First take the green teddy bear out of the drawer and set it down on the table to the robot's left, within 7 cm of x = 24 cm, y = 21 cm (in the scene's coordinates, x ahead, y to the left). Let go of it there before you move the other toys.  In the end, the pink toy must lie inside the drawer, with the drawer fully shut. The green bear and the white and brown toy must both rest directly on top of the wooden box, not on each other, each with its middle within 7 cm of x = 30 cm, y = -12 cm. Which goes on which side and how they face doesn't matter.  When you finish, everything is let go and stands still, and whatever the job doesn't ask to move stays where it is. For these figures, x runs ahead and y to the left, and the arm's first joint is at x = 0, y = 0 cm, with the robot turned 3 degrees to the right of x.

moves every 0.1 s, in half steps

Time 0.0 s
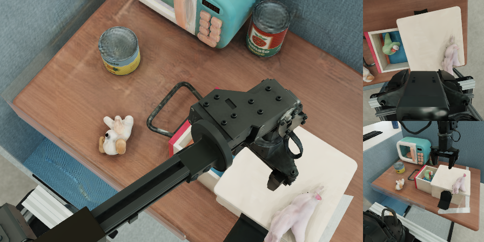C570 R521651290505599491432510573056

R496510509500484500494
R489516518502466502494
R490518522502460502500
R486518523502458502500
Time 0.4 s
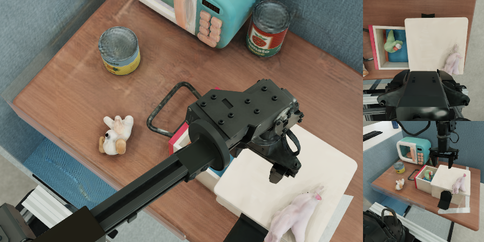C570 R521653291508599493418510557051

R484518525502458502500
R486518525501460504500
R485518527501458504500
R484520525501458504500
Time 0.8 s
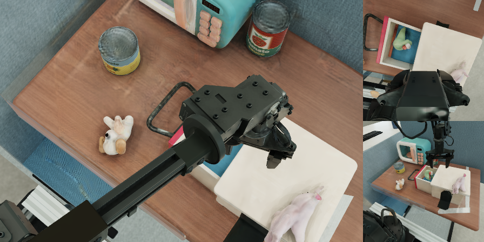C570 R520656295508600496405509531051

R484518525501460504500
R484518525501460504500
R484518525501458504500
R484520523501458504500
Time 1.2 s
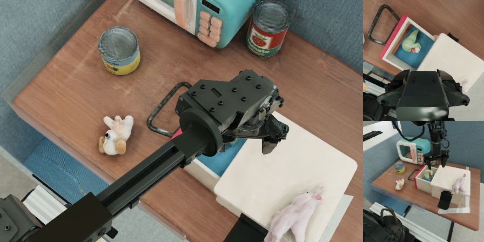C570 R518659299507600499400507503051

R484520523501458504500
R484520523501460504500
R484518525501460504500
R482518526499458504500
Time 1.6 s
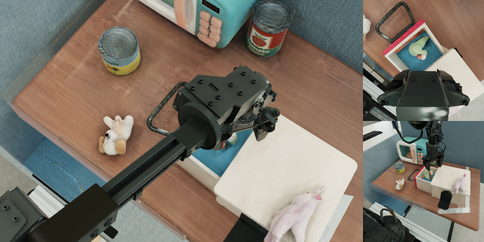C570 R517663303505600500403505474051

R484518525499458504500
R485518527501458504500
R486516525501464504500
R486514521498470502500
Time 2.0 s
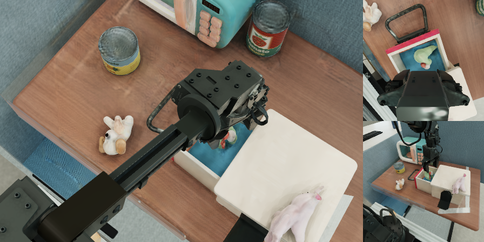C570 R515666306502600500413502450051

R487510519500472502500
R489510518500472502500
R490510520498474502500
R490510520498474502500
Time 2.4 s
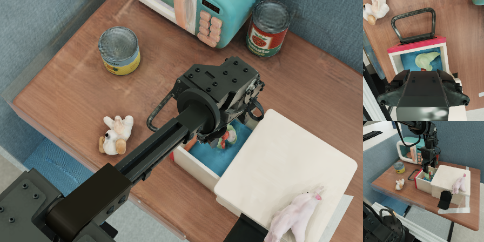C570 R514668308501600499422500437051

R489506518500480502500
R492502512500492500500
R494500509
R493500507
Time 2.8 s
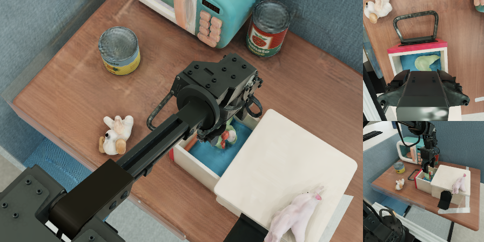C570 R513669309500600499427500432051

R493500507
R493500507
R495500507
hold
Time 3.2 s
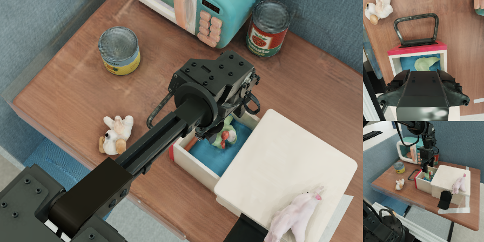C570 R513669310501600499428500431051

hold
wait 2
R499514496
R498530490
R499534492
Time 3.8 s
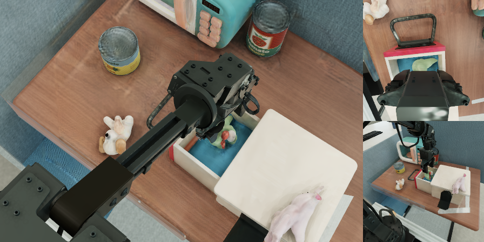C570 R513671310502600501428502431051

R499532494498500502500
R499528496
R499528494
R499518496500500502460
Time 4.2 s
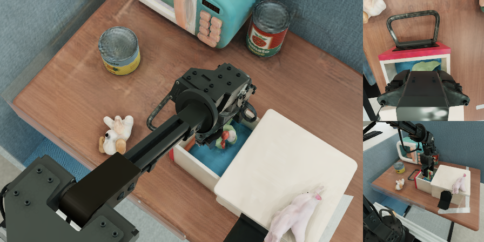C570 R513676310502600501428502430051

R499506496500500502460
R500502498500500502464
R500502498500500502472
R500502498500502500472
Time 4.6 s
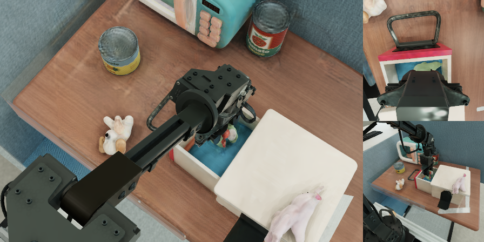C570 R513677310502600501429502430029

R501502496500502500472
R499476494
R495450493
R495426493
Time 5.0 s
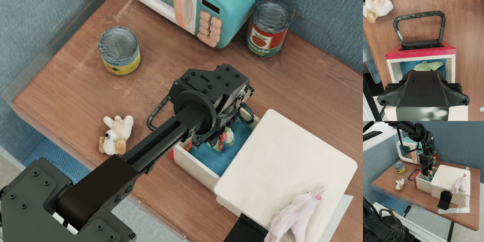C570 R511675309499600498429498430029

R499406496
R502436500
R502476500
R501492496
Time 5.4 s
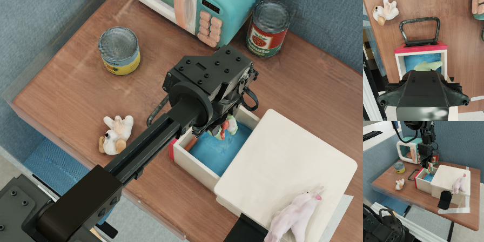C570 R511664309500600500430500429029

R501492496
R501494496
R501494496
R500494498
R500496498
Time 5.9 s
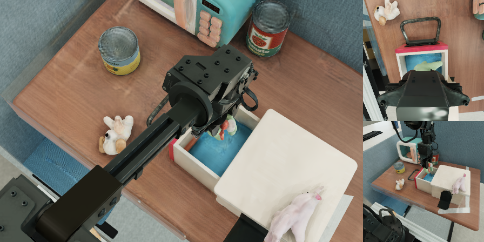C570 R511664309500600499430499429029

hold
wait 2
R490484502500504500490
R479468506500510500490
R459478518502512500490
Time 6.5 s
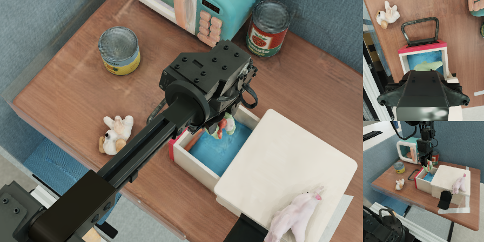C570 R509660309500600499424500436029

R437500524502512500490
R427518526500510500490
R427526526500510500490
R430530527500510500490
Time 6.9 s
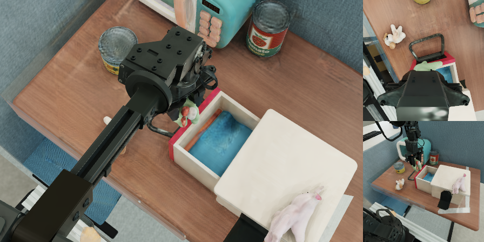C570 R497662314500600499416500446028

R430530527502510500490
R430530527502510500490
R428532528500510500490
R430532527500510500490
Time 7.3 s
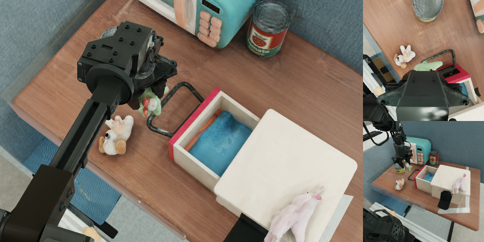C570 R484665319501600502410502457028

R429534525500510500490
R429536523498510500490
R429536523498510500490
R429536523498510500490
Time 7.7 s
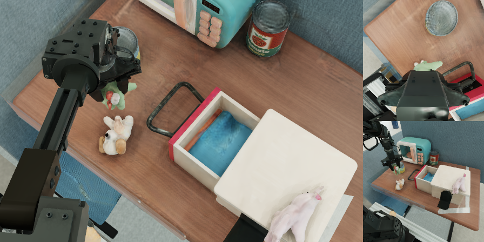C570 R471671324500600501405500468028

R429536525500510500490
R429536523500510500490
R437534520500508500490
R456526516500504500490
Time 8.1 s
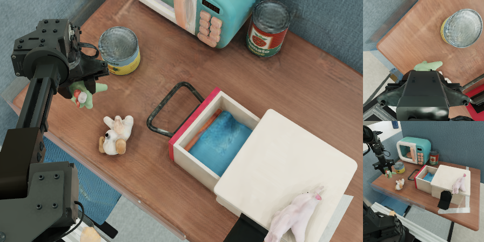C570 R459677327499600500402499478028

R468528512500502498490
R474532511500504500490
R475532507500502500490
R479528506500502500490
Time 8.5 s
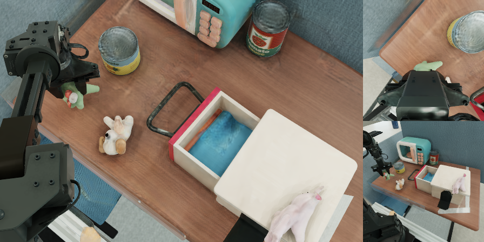C570 R456681328500600500401499483028

R480522504500502500490
R486516503
R490516502
R492520501
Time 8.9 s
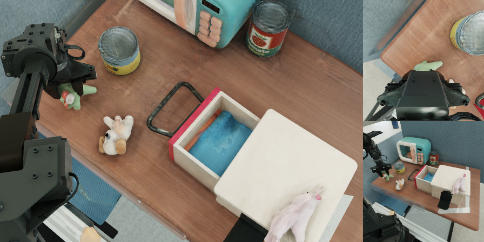C570 R454683329499600500401499485028

R494524499
R493524497
R493520497
R494514499500496500529
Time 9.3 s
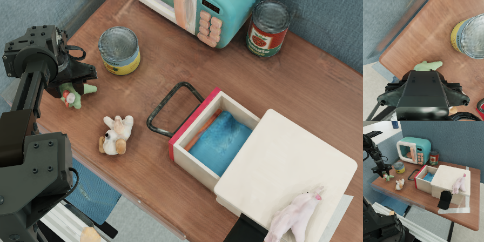C570 R454684330499600502401500485031

R492512499500496500529
R493510497500496500523
R493510497500496500505
R493510497
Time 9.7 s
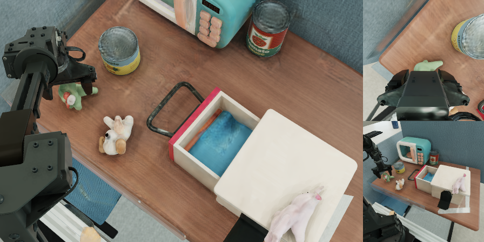C570 R454685330499600502401500485055

R496508499
R496504499
hold
hold
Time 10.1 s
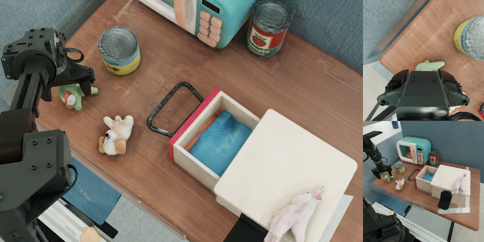C570 R453686330499600502401500484055

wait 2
R498470502
R499440506
R509420496498504498500
R521404492504510499500
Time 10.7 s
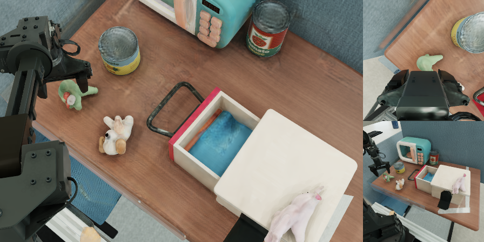C570 R453677328500600498401499484055

R539422479504514499500
R551444470504514499500
R562460464502514500500
R564470460500514500500
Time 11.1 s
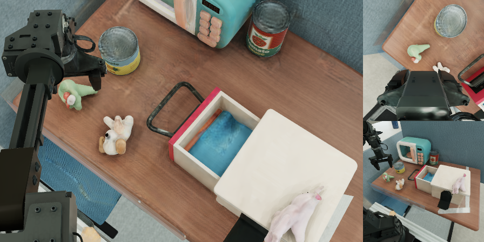C570 R462667324499600501400500492055

R566476459500514500500
R565480457500514500500
R563480456500514500500
R563482456500516498500
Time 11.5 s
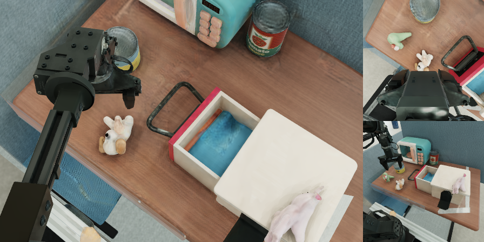C570 R474664316500600501400500500055

R565482457500516498500
R563484456500514500500
R563482456500516500500
R563482456500516500500
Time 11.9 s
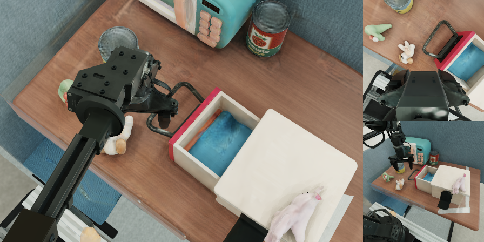C570 R486662308501600501400501508055

R563482456500516500500
R561484456500516500500
R561484456500514500500
R561484454498514500500
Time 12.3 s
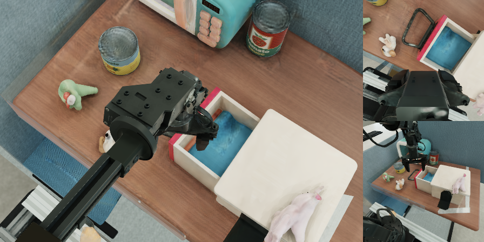C570 R497660301502600501401502515055

R561484456500516502500
R561484456500516500500
R561484456500516500500
R559484456500516500500
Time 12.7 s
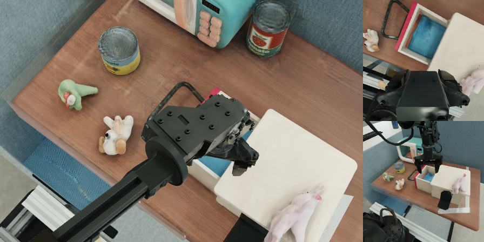C570 R510658292502600501403502524055

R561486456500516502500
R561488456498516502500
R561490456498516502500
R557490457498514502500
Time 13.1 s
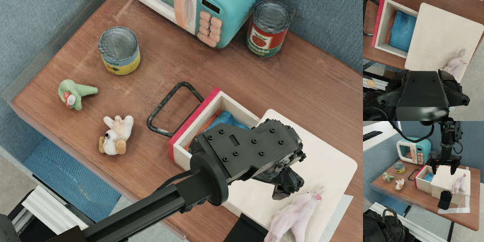C570 R521656285503600500405502531055

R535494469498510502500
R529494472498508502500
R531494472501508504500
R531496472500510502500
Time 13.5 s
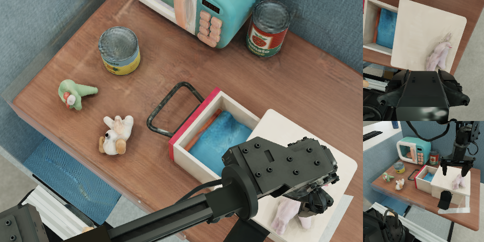C570 R529655279502600500407502537055

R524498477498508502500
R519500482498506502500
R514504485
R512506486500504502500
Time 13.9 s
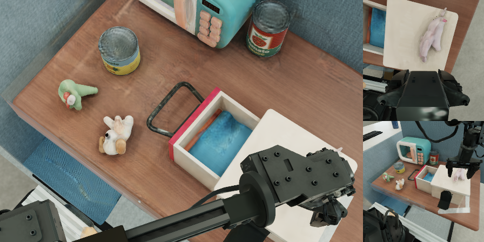C570 R532656277501600500408501539055

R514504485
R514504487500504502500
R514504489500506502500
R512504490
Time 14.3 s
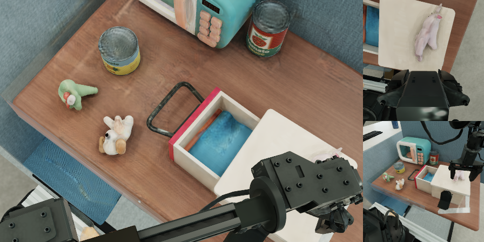C570 R534657275500600499409500541055

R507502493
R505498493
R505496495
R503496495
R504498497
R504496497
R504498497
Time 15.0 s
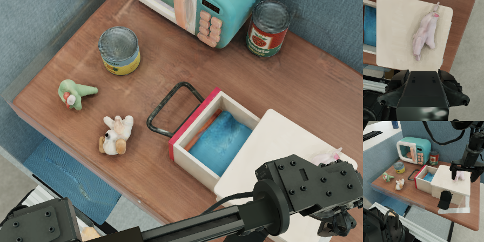C570 R534657275500600499409500542055

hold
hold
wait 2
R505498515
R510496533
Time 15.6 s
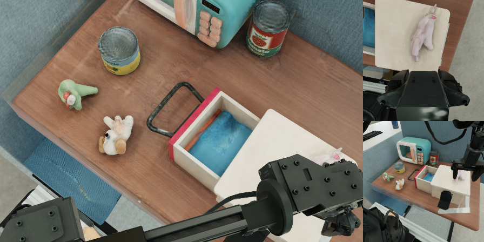C570 R535657275501600500409501542055

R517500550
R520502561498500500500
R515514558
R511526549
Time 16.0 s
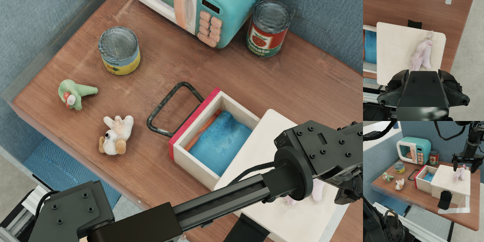C570 R541658286502600500410502544055

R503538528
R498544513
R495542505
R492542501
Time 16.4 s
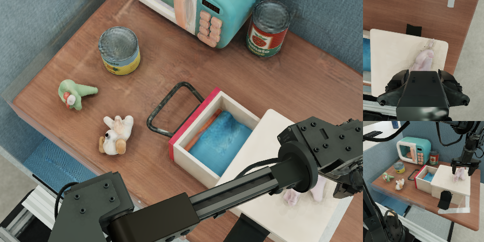C570 R543664288503600501410502543055

R492524501498498502460
R493508503498498502460
R495502505500500500460
R495502505500500500467
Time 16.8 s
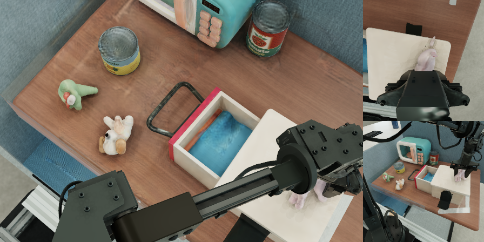C570 R542667288502600500410502544034

R494502503500498500467
R494502503500498500467
R497470505
R499440504
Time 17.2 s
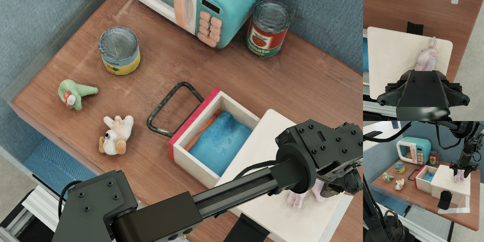C570 R541666288500600499410500543034

R496458501
R500478500
R498490498
R498492498
R498492500
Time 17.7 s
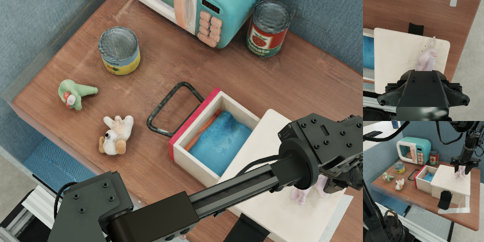C570 R542662288500600500410500543033

R498492500
R500494500
hold
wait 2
R481502510500490500490
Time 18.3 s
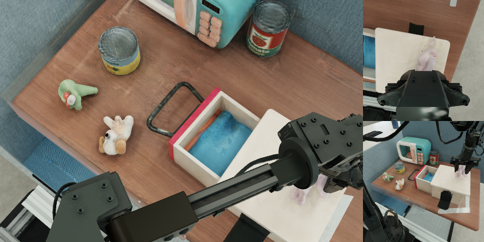C570 R541661288500600500409501542033

R465506519498478500490
R455500531500468498490
R447502534500464500490
R446502537502464500490
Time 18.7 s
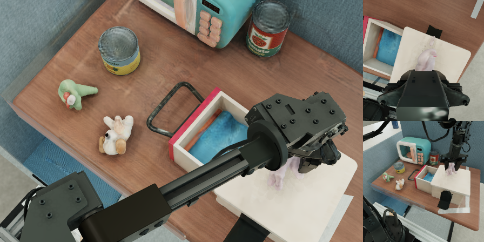C570 R532661294499600499403500523033

R446500537502464498490
R446500537502462498490
R448502536502462498490
R448506536502462498490
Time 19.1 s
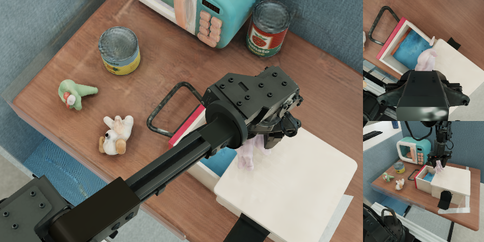C570 R520661302499600499400499497033

R446508537502462498490
R459522530502466498490
R469536522502470500490
R484548511502484500490
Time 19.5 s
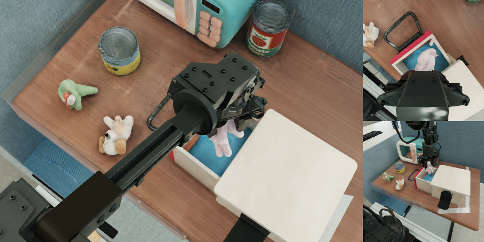C570 R513665307501600500403501476033

R496556503
R500556500
R500558500
R498542500
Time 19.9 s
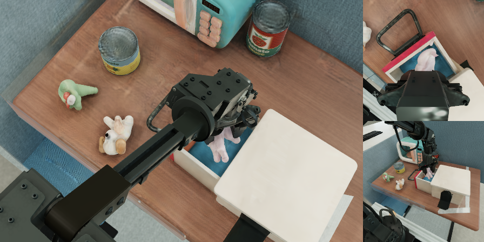C570 R512673307502600501403502475033

R498534498
R500532500
R500534500
R500530500
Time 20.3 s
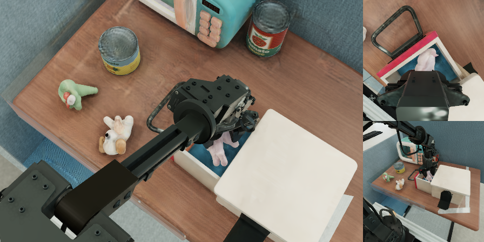C570 R513677307502600501403503475033

R498524500
R498522500
R500524500
R500526500
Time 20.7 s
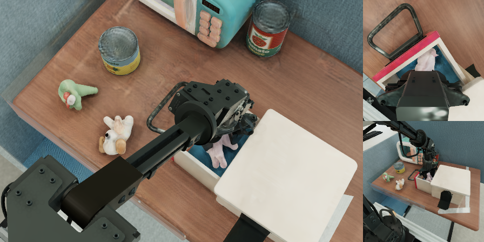C570 R513681307502600501403502475033

R498522498
R498514498498500502519
R500510500498500502519
R500510502500498500515
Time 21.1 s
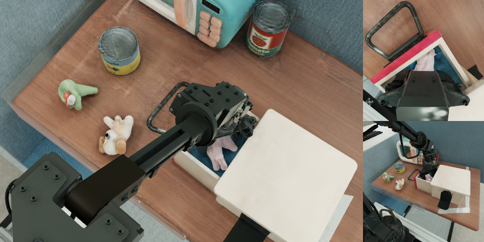C570 R512682307502600500403502475049

R500510500
R500508500
R500506500
R500504500
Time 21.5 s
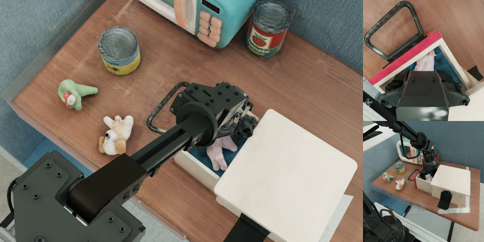C570 R513683307502600501403502474050

hold
hold
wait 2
R500474502
R503446504
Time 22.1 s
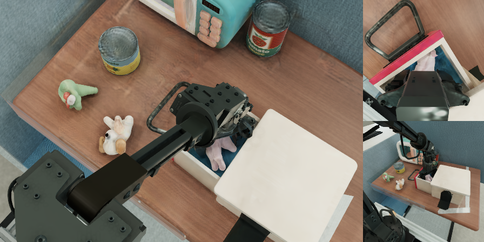C570 R512682307500600499403500474050

R501426504
R503414506504502497500
R485438517502508498460
R465464531502512498460
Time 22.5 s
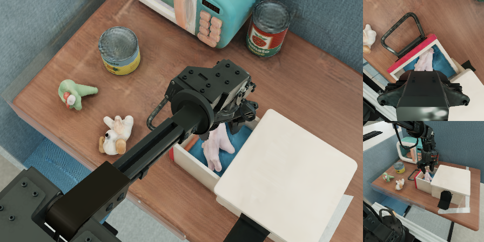C570 R510671309500600499402499478027

R453486541500510498474
R449494544500510498493
R447502544500510500500
R447504544500510500500
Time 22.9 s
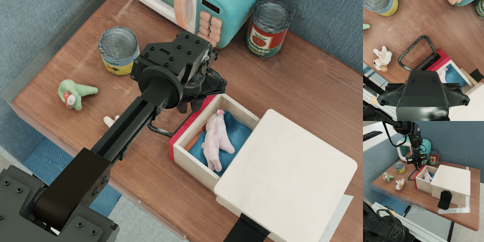C570 R499670318500600500401500487011

R449510544500510500500
R449514544500510498500
R453522543500512498500
R453528543500510500500
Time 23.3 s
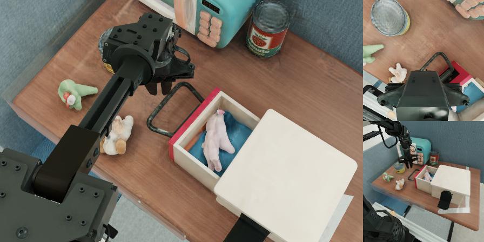C570 R489674327499600500400499496011

R461540534500510500500
R468550526500512498500
R484556511500510498500
R494558503
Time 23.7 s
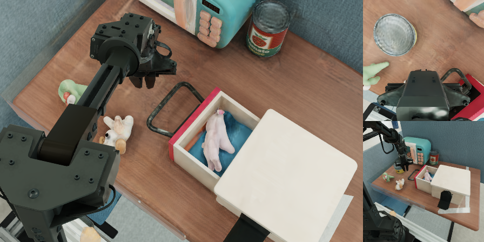C570 R484683333500600503400500503011

R516538487
R530522474
R543504470
R558496463
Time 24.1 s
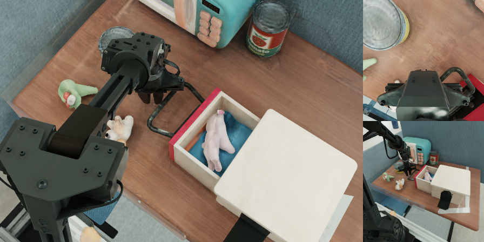C570 R488689328500600500400500500010

R561492458500506500500
R567492453500508500500
R551492468500508498500
R544492472502508498500
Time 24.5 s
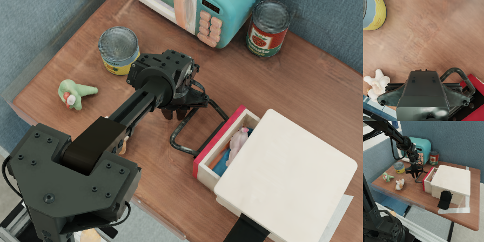C570 R496689321499600500400499502010

R542492472
R544492472502506498500
R536492477502506498500
R531494480
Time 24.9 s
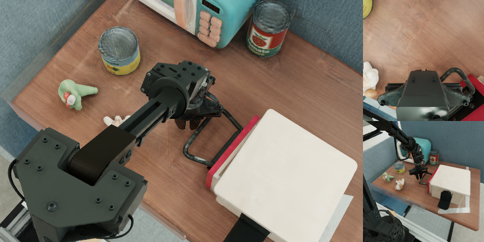C570 R501689317499600500400499502010

R529492482
R528494485502506498500
R526494485502506498500
R526492485
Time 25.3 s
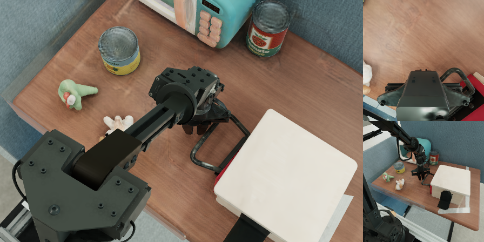C570 R504689315499600499400499502010

R526492485
R524494485
R519494490
R515492493
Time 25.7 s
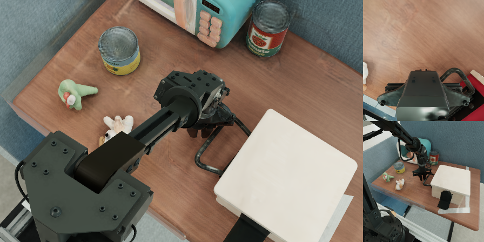C570 R505689314499600500400499502010

R515492493
R515492493
R515492493
R515492493
R513494494
R511498494
R509498494
R507498497
R506500497
R507500495
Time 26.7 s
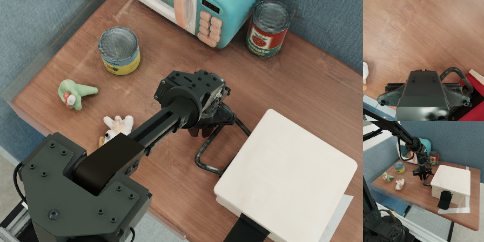C570 R506688314499600500400499502010

R490492510500502500540
R474484525500502500540
R463470521498506498533
R456460512498512498515
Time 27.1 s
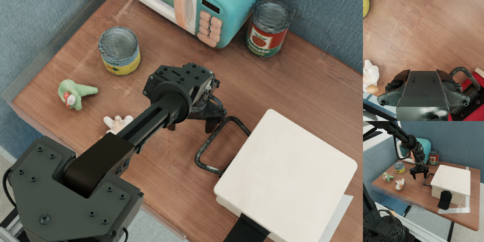C570 R502685315499600500400499510052

R438466503500512500506
R417480503500510502500
R405494501498508502500
R404502498498506502500
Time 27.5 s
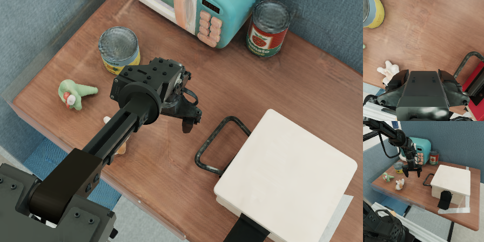C570 R491681315500600500403500525056

R433502500
R442502503500498500500
R441506501500504500500
R437504500500498500500
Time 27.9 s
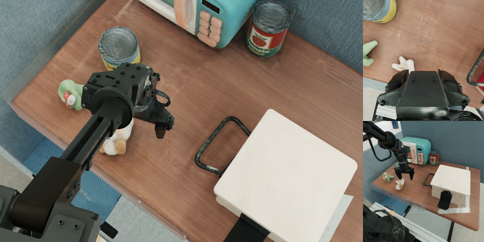C570 R482681314500600500405500531056

R449502501500496502500
R456502502500496502500
R460504501500500502500
R460504501
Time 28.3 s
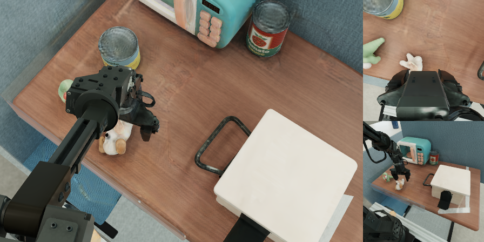C570 R478682313500600500406500534056

R462502503502496500500
R462502503500498500500
R464500501
R465502500500496502500
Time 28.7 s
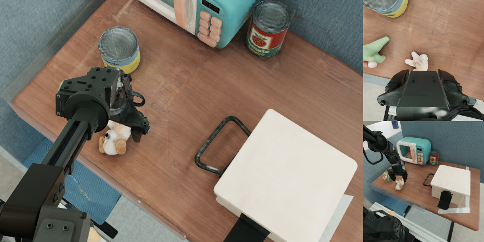C570 R475682313501600500407501537056

R470502502
R474500501500494502500
R476500502500494502500
R478500502500494502500
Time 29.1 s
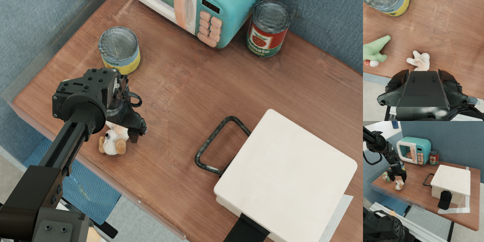C570 R474682313501600500407500537056

R478502502500494502500
R478502502500494502500
R486500501
R492500501
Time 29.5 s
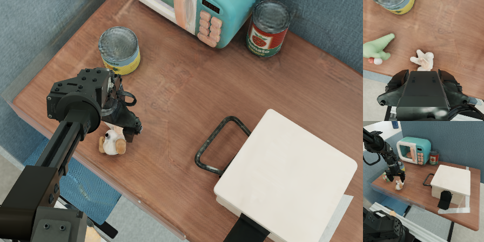C570 R472682313500600500406500534056

R494500501
hold
hold
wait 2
R502520498
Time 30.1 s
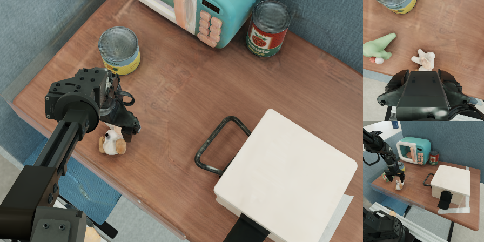C570 R471682313500600500406500534056

R503540493500498500500
R502546489
R501544492
R499538494
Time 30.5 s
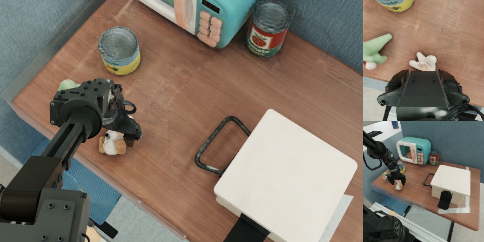C570 R472689313501600503406500534056

R501536496
R501524494496498501460
R499512494496500501460
R500506498496500501460
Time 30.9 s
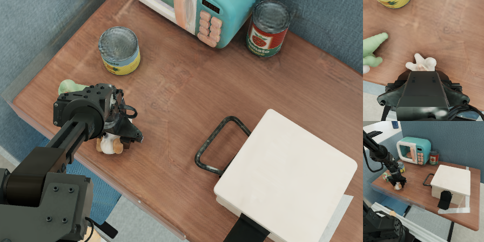C570 R472692313501600503406500533040

R500506498496500501461
R500504498498500500461
R499504496498500500462
R500484502
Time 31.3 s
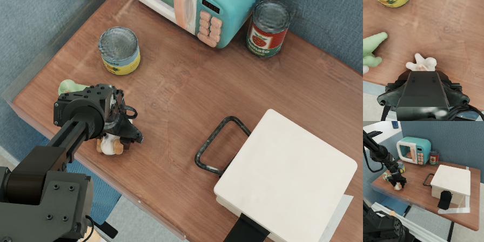C570 R472693312501600502406500533039

R501464506
R501444504
R501432506
R503454504
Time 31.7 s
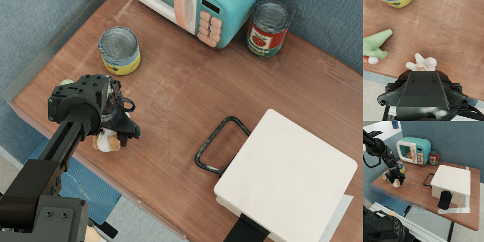C570 R471685312500600499406500533039

R503480504
R502492500
R502494500
R502494500
R502494500
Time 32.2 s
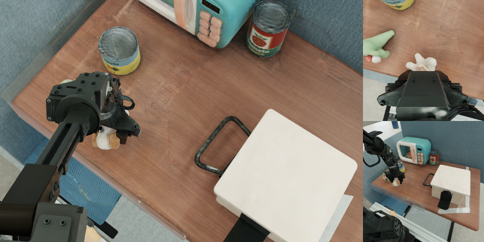C570 R471684312500600499406500533039

R502494500
R502496502
hold
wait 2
R513484495
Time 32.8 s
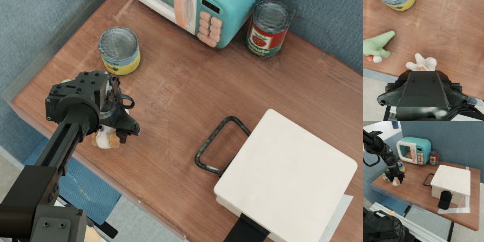C570 R471683312500600499406500533039

R527468491
R547462489
R560466485
R568472481
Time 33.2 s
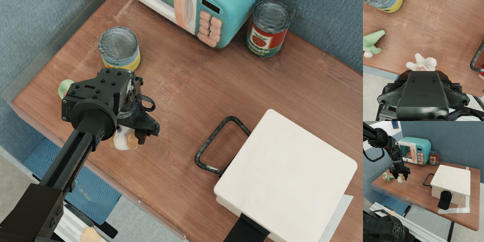C570 R480676309500600499405501532039

R570476481
R570478481
R568478481
R568478481
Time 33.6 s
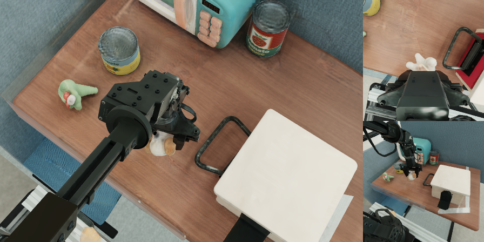C570 R494671305501600499405501532039

R567478479
R567480479
R567482479
R567482479
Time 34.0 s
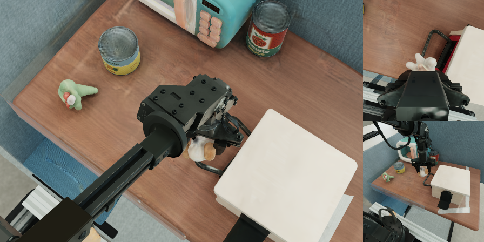C570 R507665301502600501405502532039

R567484477
R567486479
R567486479
R565486478
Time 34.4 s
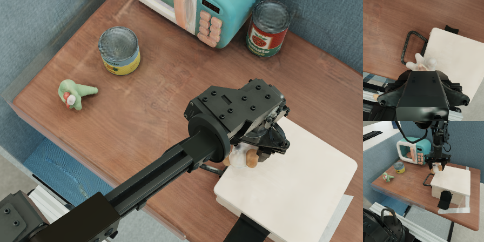C570 R520660297502600500405502532039

R565486478
R567490479
R569494479
R569506477
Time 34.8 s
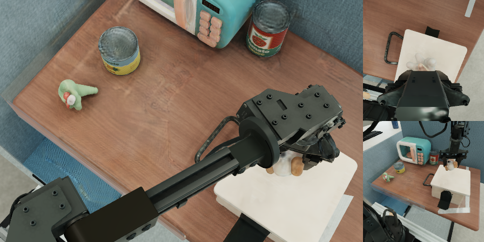C570 R534657294503600500405503533039

R563516478
R542518484
R524528489
R515536493
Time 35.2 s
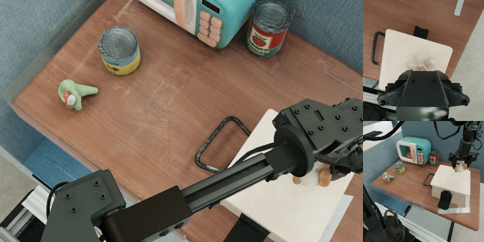C570 R541659291501600499406502533039

R513538495
R514532497
R511528496
R507522497
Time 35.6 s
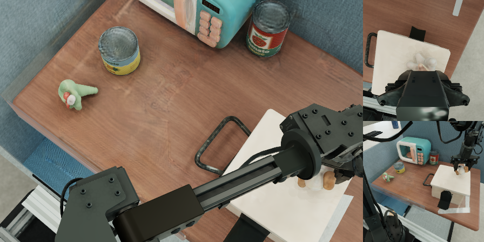C570 R543663291502600500406502533039

R504522497
R504522499
R504524499
R504526497
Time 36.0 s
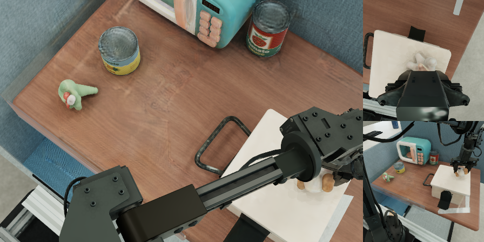C570 R543665291502600500406502533039

R502522498
R502516498500500500518
R504512499500500500518
R504510499500500502514
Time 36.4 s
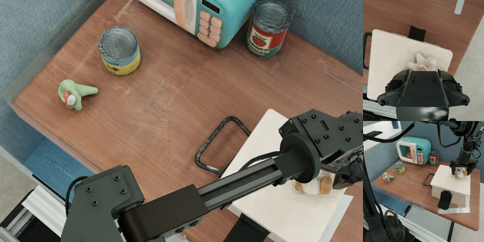C570 R543666291502600500406502533054

R504510499
R502510500
R502508500
R504504499
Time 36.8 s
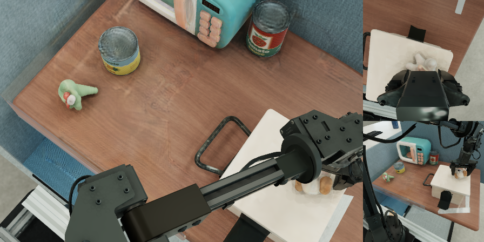C570 R543667291501600499406501533055

hold
hold
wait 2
R500468500
R502438500
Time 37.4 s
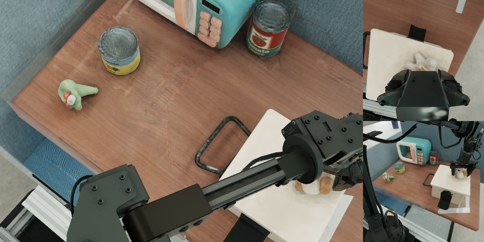C570 R543666290500600499406500533055

R493426503
R483426507
R460448516502498498500
R440472525
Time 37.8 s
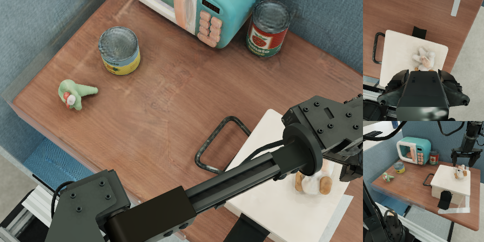C570 R542655291501600500406501534055

R429492534
R427506534500494500500
R431510533
R431510533
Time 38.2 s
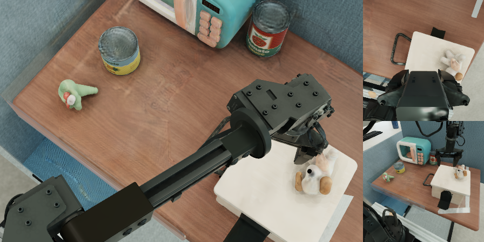C570 R527657297500600499406500533055

R431512533
R431512531
R431512531500494498500
R431512531500494498500
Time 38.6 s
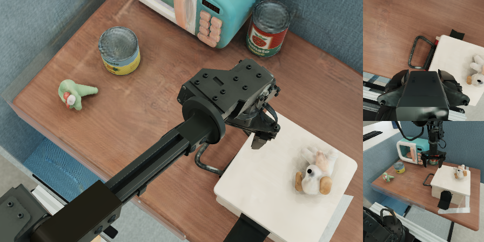C570 R516660303500600499405500532055

R431514531
R432514529
R432514529502494498500
R432514527502494498500
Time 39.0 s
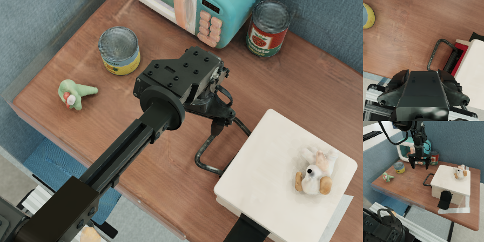C570 R503664309500600500405500532055

R432514527500494500500
R430514529500494500500
R432516529
R430518527500494498500
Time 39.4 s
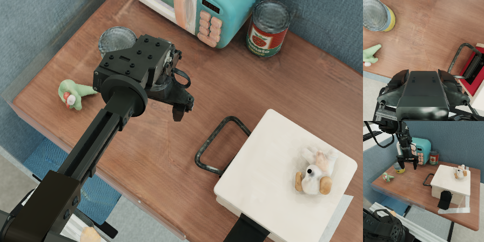C570 R488667316500600502405500531055

R430516527500494498500
R430520529498492500500
R432520527498494498500
R432520529
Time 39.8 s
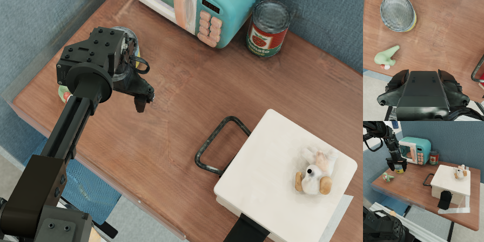C570 R477671320499600500405499531055

R432518529500494498500
R434518529500492498500
R458512516500494498500
R464510513
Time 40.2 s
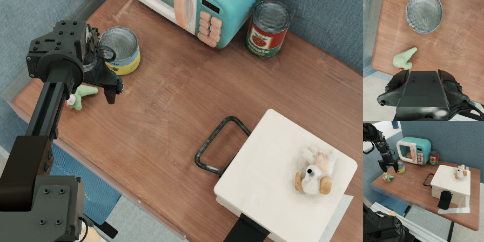C570 R465675325499600500404499529055

R461508518
R458510516
R472508511
R475506509
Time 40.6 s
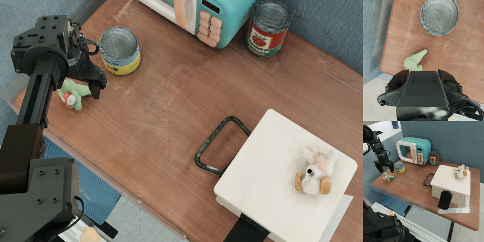C570 R459676328499600500404500529055

R478504510500496498500
R479504508
R481504506
R481504506
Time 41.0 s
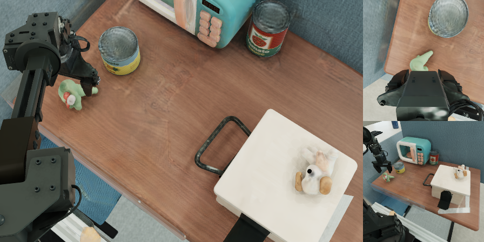C570 R456677329499600499404500528055

R483502505
R483502505
R487502505
R492502501
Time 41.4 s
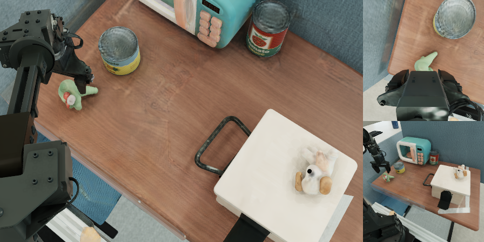C570 R454678330499600499404500527055

R496500499
R496498501
R496498501
R496500499
R496500499
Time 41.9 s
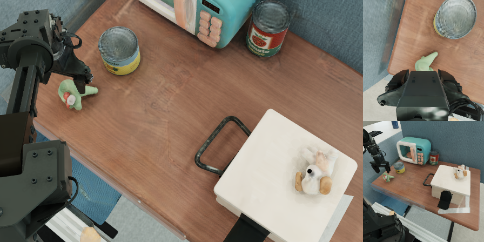C570 R454678331500600499404500527055

hold
hold
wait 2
R503520495
R504538491
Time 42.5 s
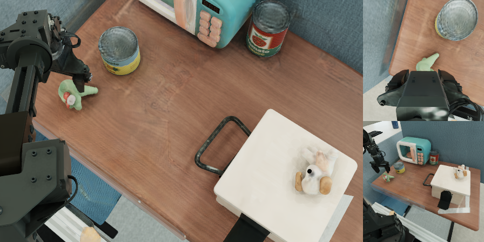C570 R453679331500600502404499527055

R505544493
R503544493
R502538498
R503534495500500500500
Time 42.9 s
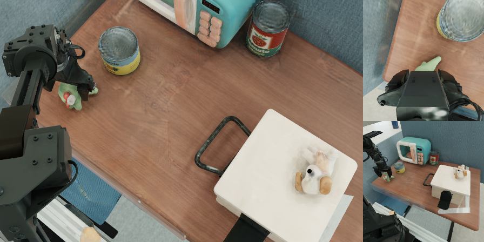C570 R453687331500600502404499527055

R503520495500500500460
R503508495498500500460
R502504498500500500460
R502502498500500500470
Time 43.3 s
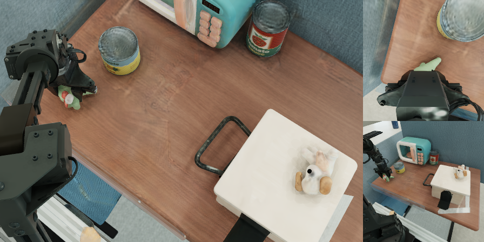C570 R453688331500600502404499527031

R502502500500500500470
R502502500500500500470
R502480502
R501460504
R501440504
R501428504
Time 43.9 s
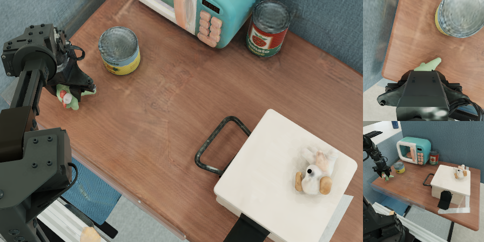C570 R454683330500600498404501527031

R501450506
R501478504
R502492500
R502492500
R502492500
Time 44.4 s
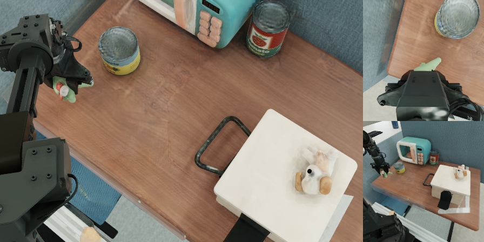C570 R453680330500600500404500527031

R502492500
R500492500
R500494500
hold
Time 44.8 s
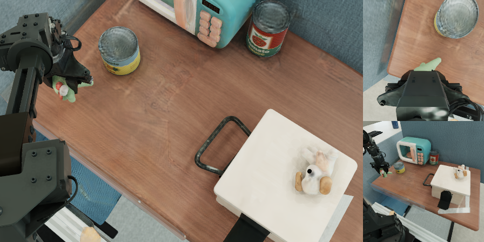C570 R453679330500600500404500527031

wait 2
R518496488
R536494475498498500490
R551486470500496502490
R560484464500498502490
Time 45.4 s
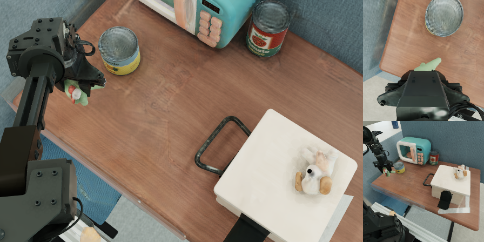C570 R460676327501600501403500522031

R559480465500498500490
R557480465500498500490
R559480467500498502490
R560480464500498502490
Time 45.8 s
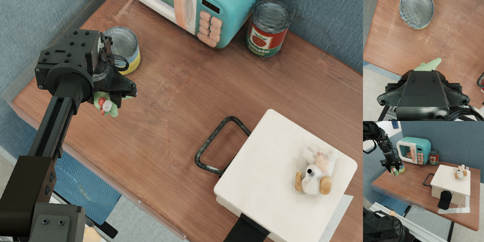C570 R472671320502600502402501517031

R559480465500500502490
R557480465498500502490
R557480467498498502490
R557480467
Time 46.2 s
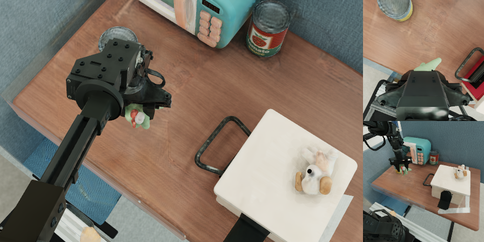C570 R484667314502600501401502514031

R557480467500500502490
R557480467500498502490
R557480467500500502490
R557480467502500502490
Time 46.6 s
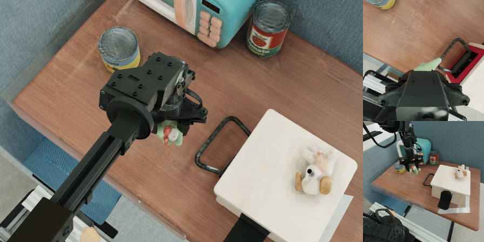C570 R495664306501600498400501510031

R557480467502498502490
R557480469
R557480469500500502490
R559482467500498502490
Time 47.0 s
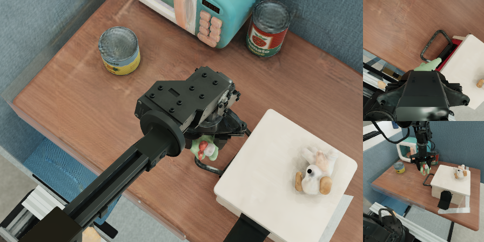C570 R507659299501600499400501505031

R559486467
R559488467500500502490
R559496467500498502490
R559504467501498504490
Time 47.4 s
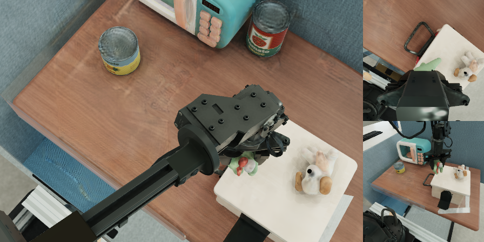C570 R518655293503600500400503502031

R546528473
R533548480499500504490
R517548491
R506542497
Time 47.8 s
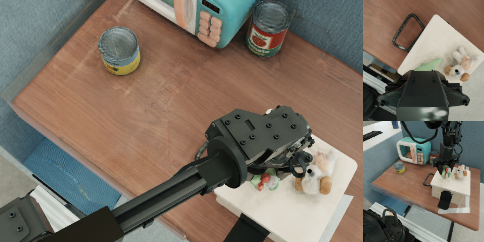C570 R524660289502600499400502500031

R502526500500500502526
R502514500502500502526
R502510502502502502520
R502510502
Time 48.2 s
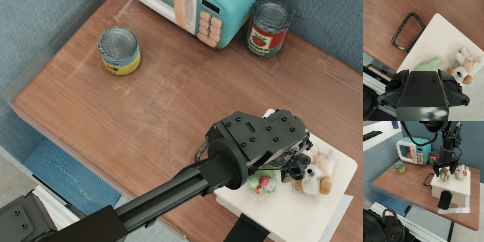C570 R524662289502600499400502500055

R502508500
R502508500
R502506502
R502480502
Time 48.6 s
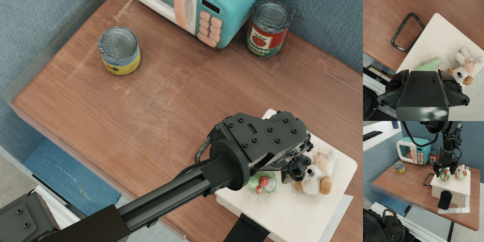C570 R524663289501600500400501501055

R502454500
R494426499
R488410502
R470410504
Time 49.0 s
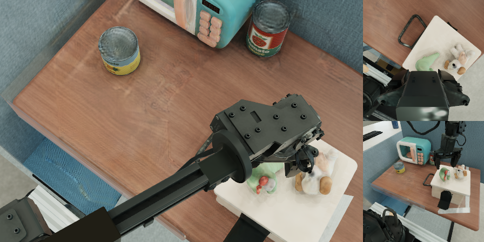C570 R524653289498600498400498501055

R454420503
R466450502
R487478505
R494492503
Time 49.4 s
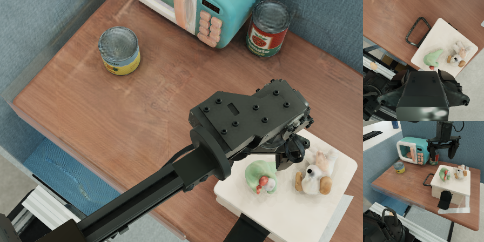C570 R519643289500600499400500502055

R493492503
R493494503
R494494501
R496494501
R496494501
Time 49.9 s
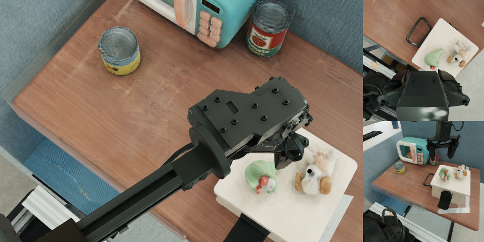C570 R518643289499600499400499502055

R498496500
hold
hold
hold
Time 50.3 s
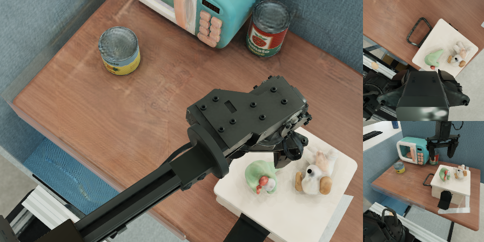C570 R518642289499600499400500502055

hold
hold
hold
hold
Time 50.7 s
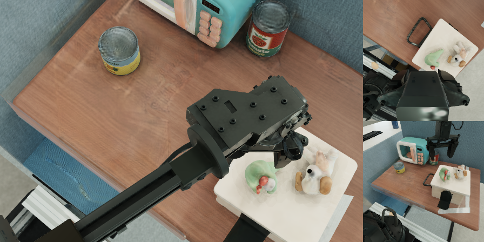C570 R518642289499600499400500502055

hold
hold
hold
hold
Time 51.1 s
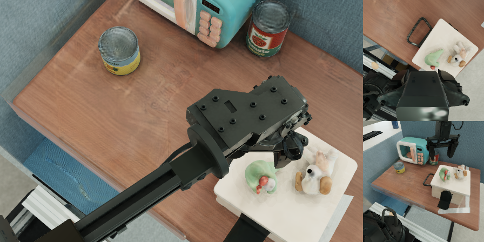C570 R518642289499600499400499502055

done
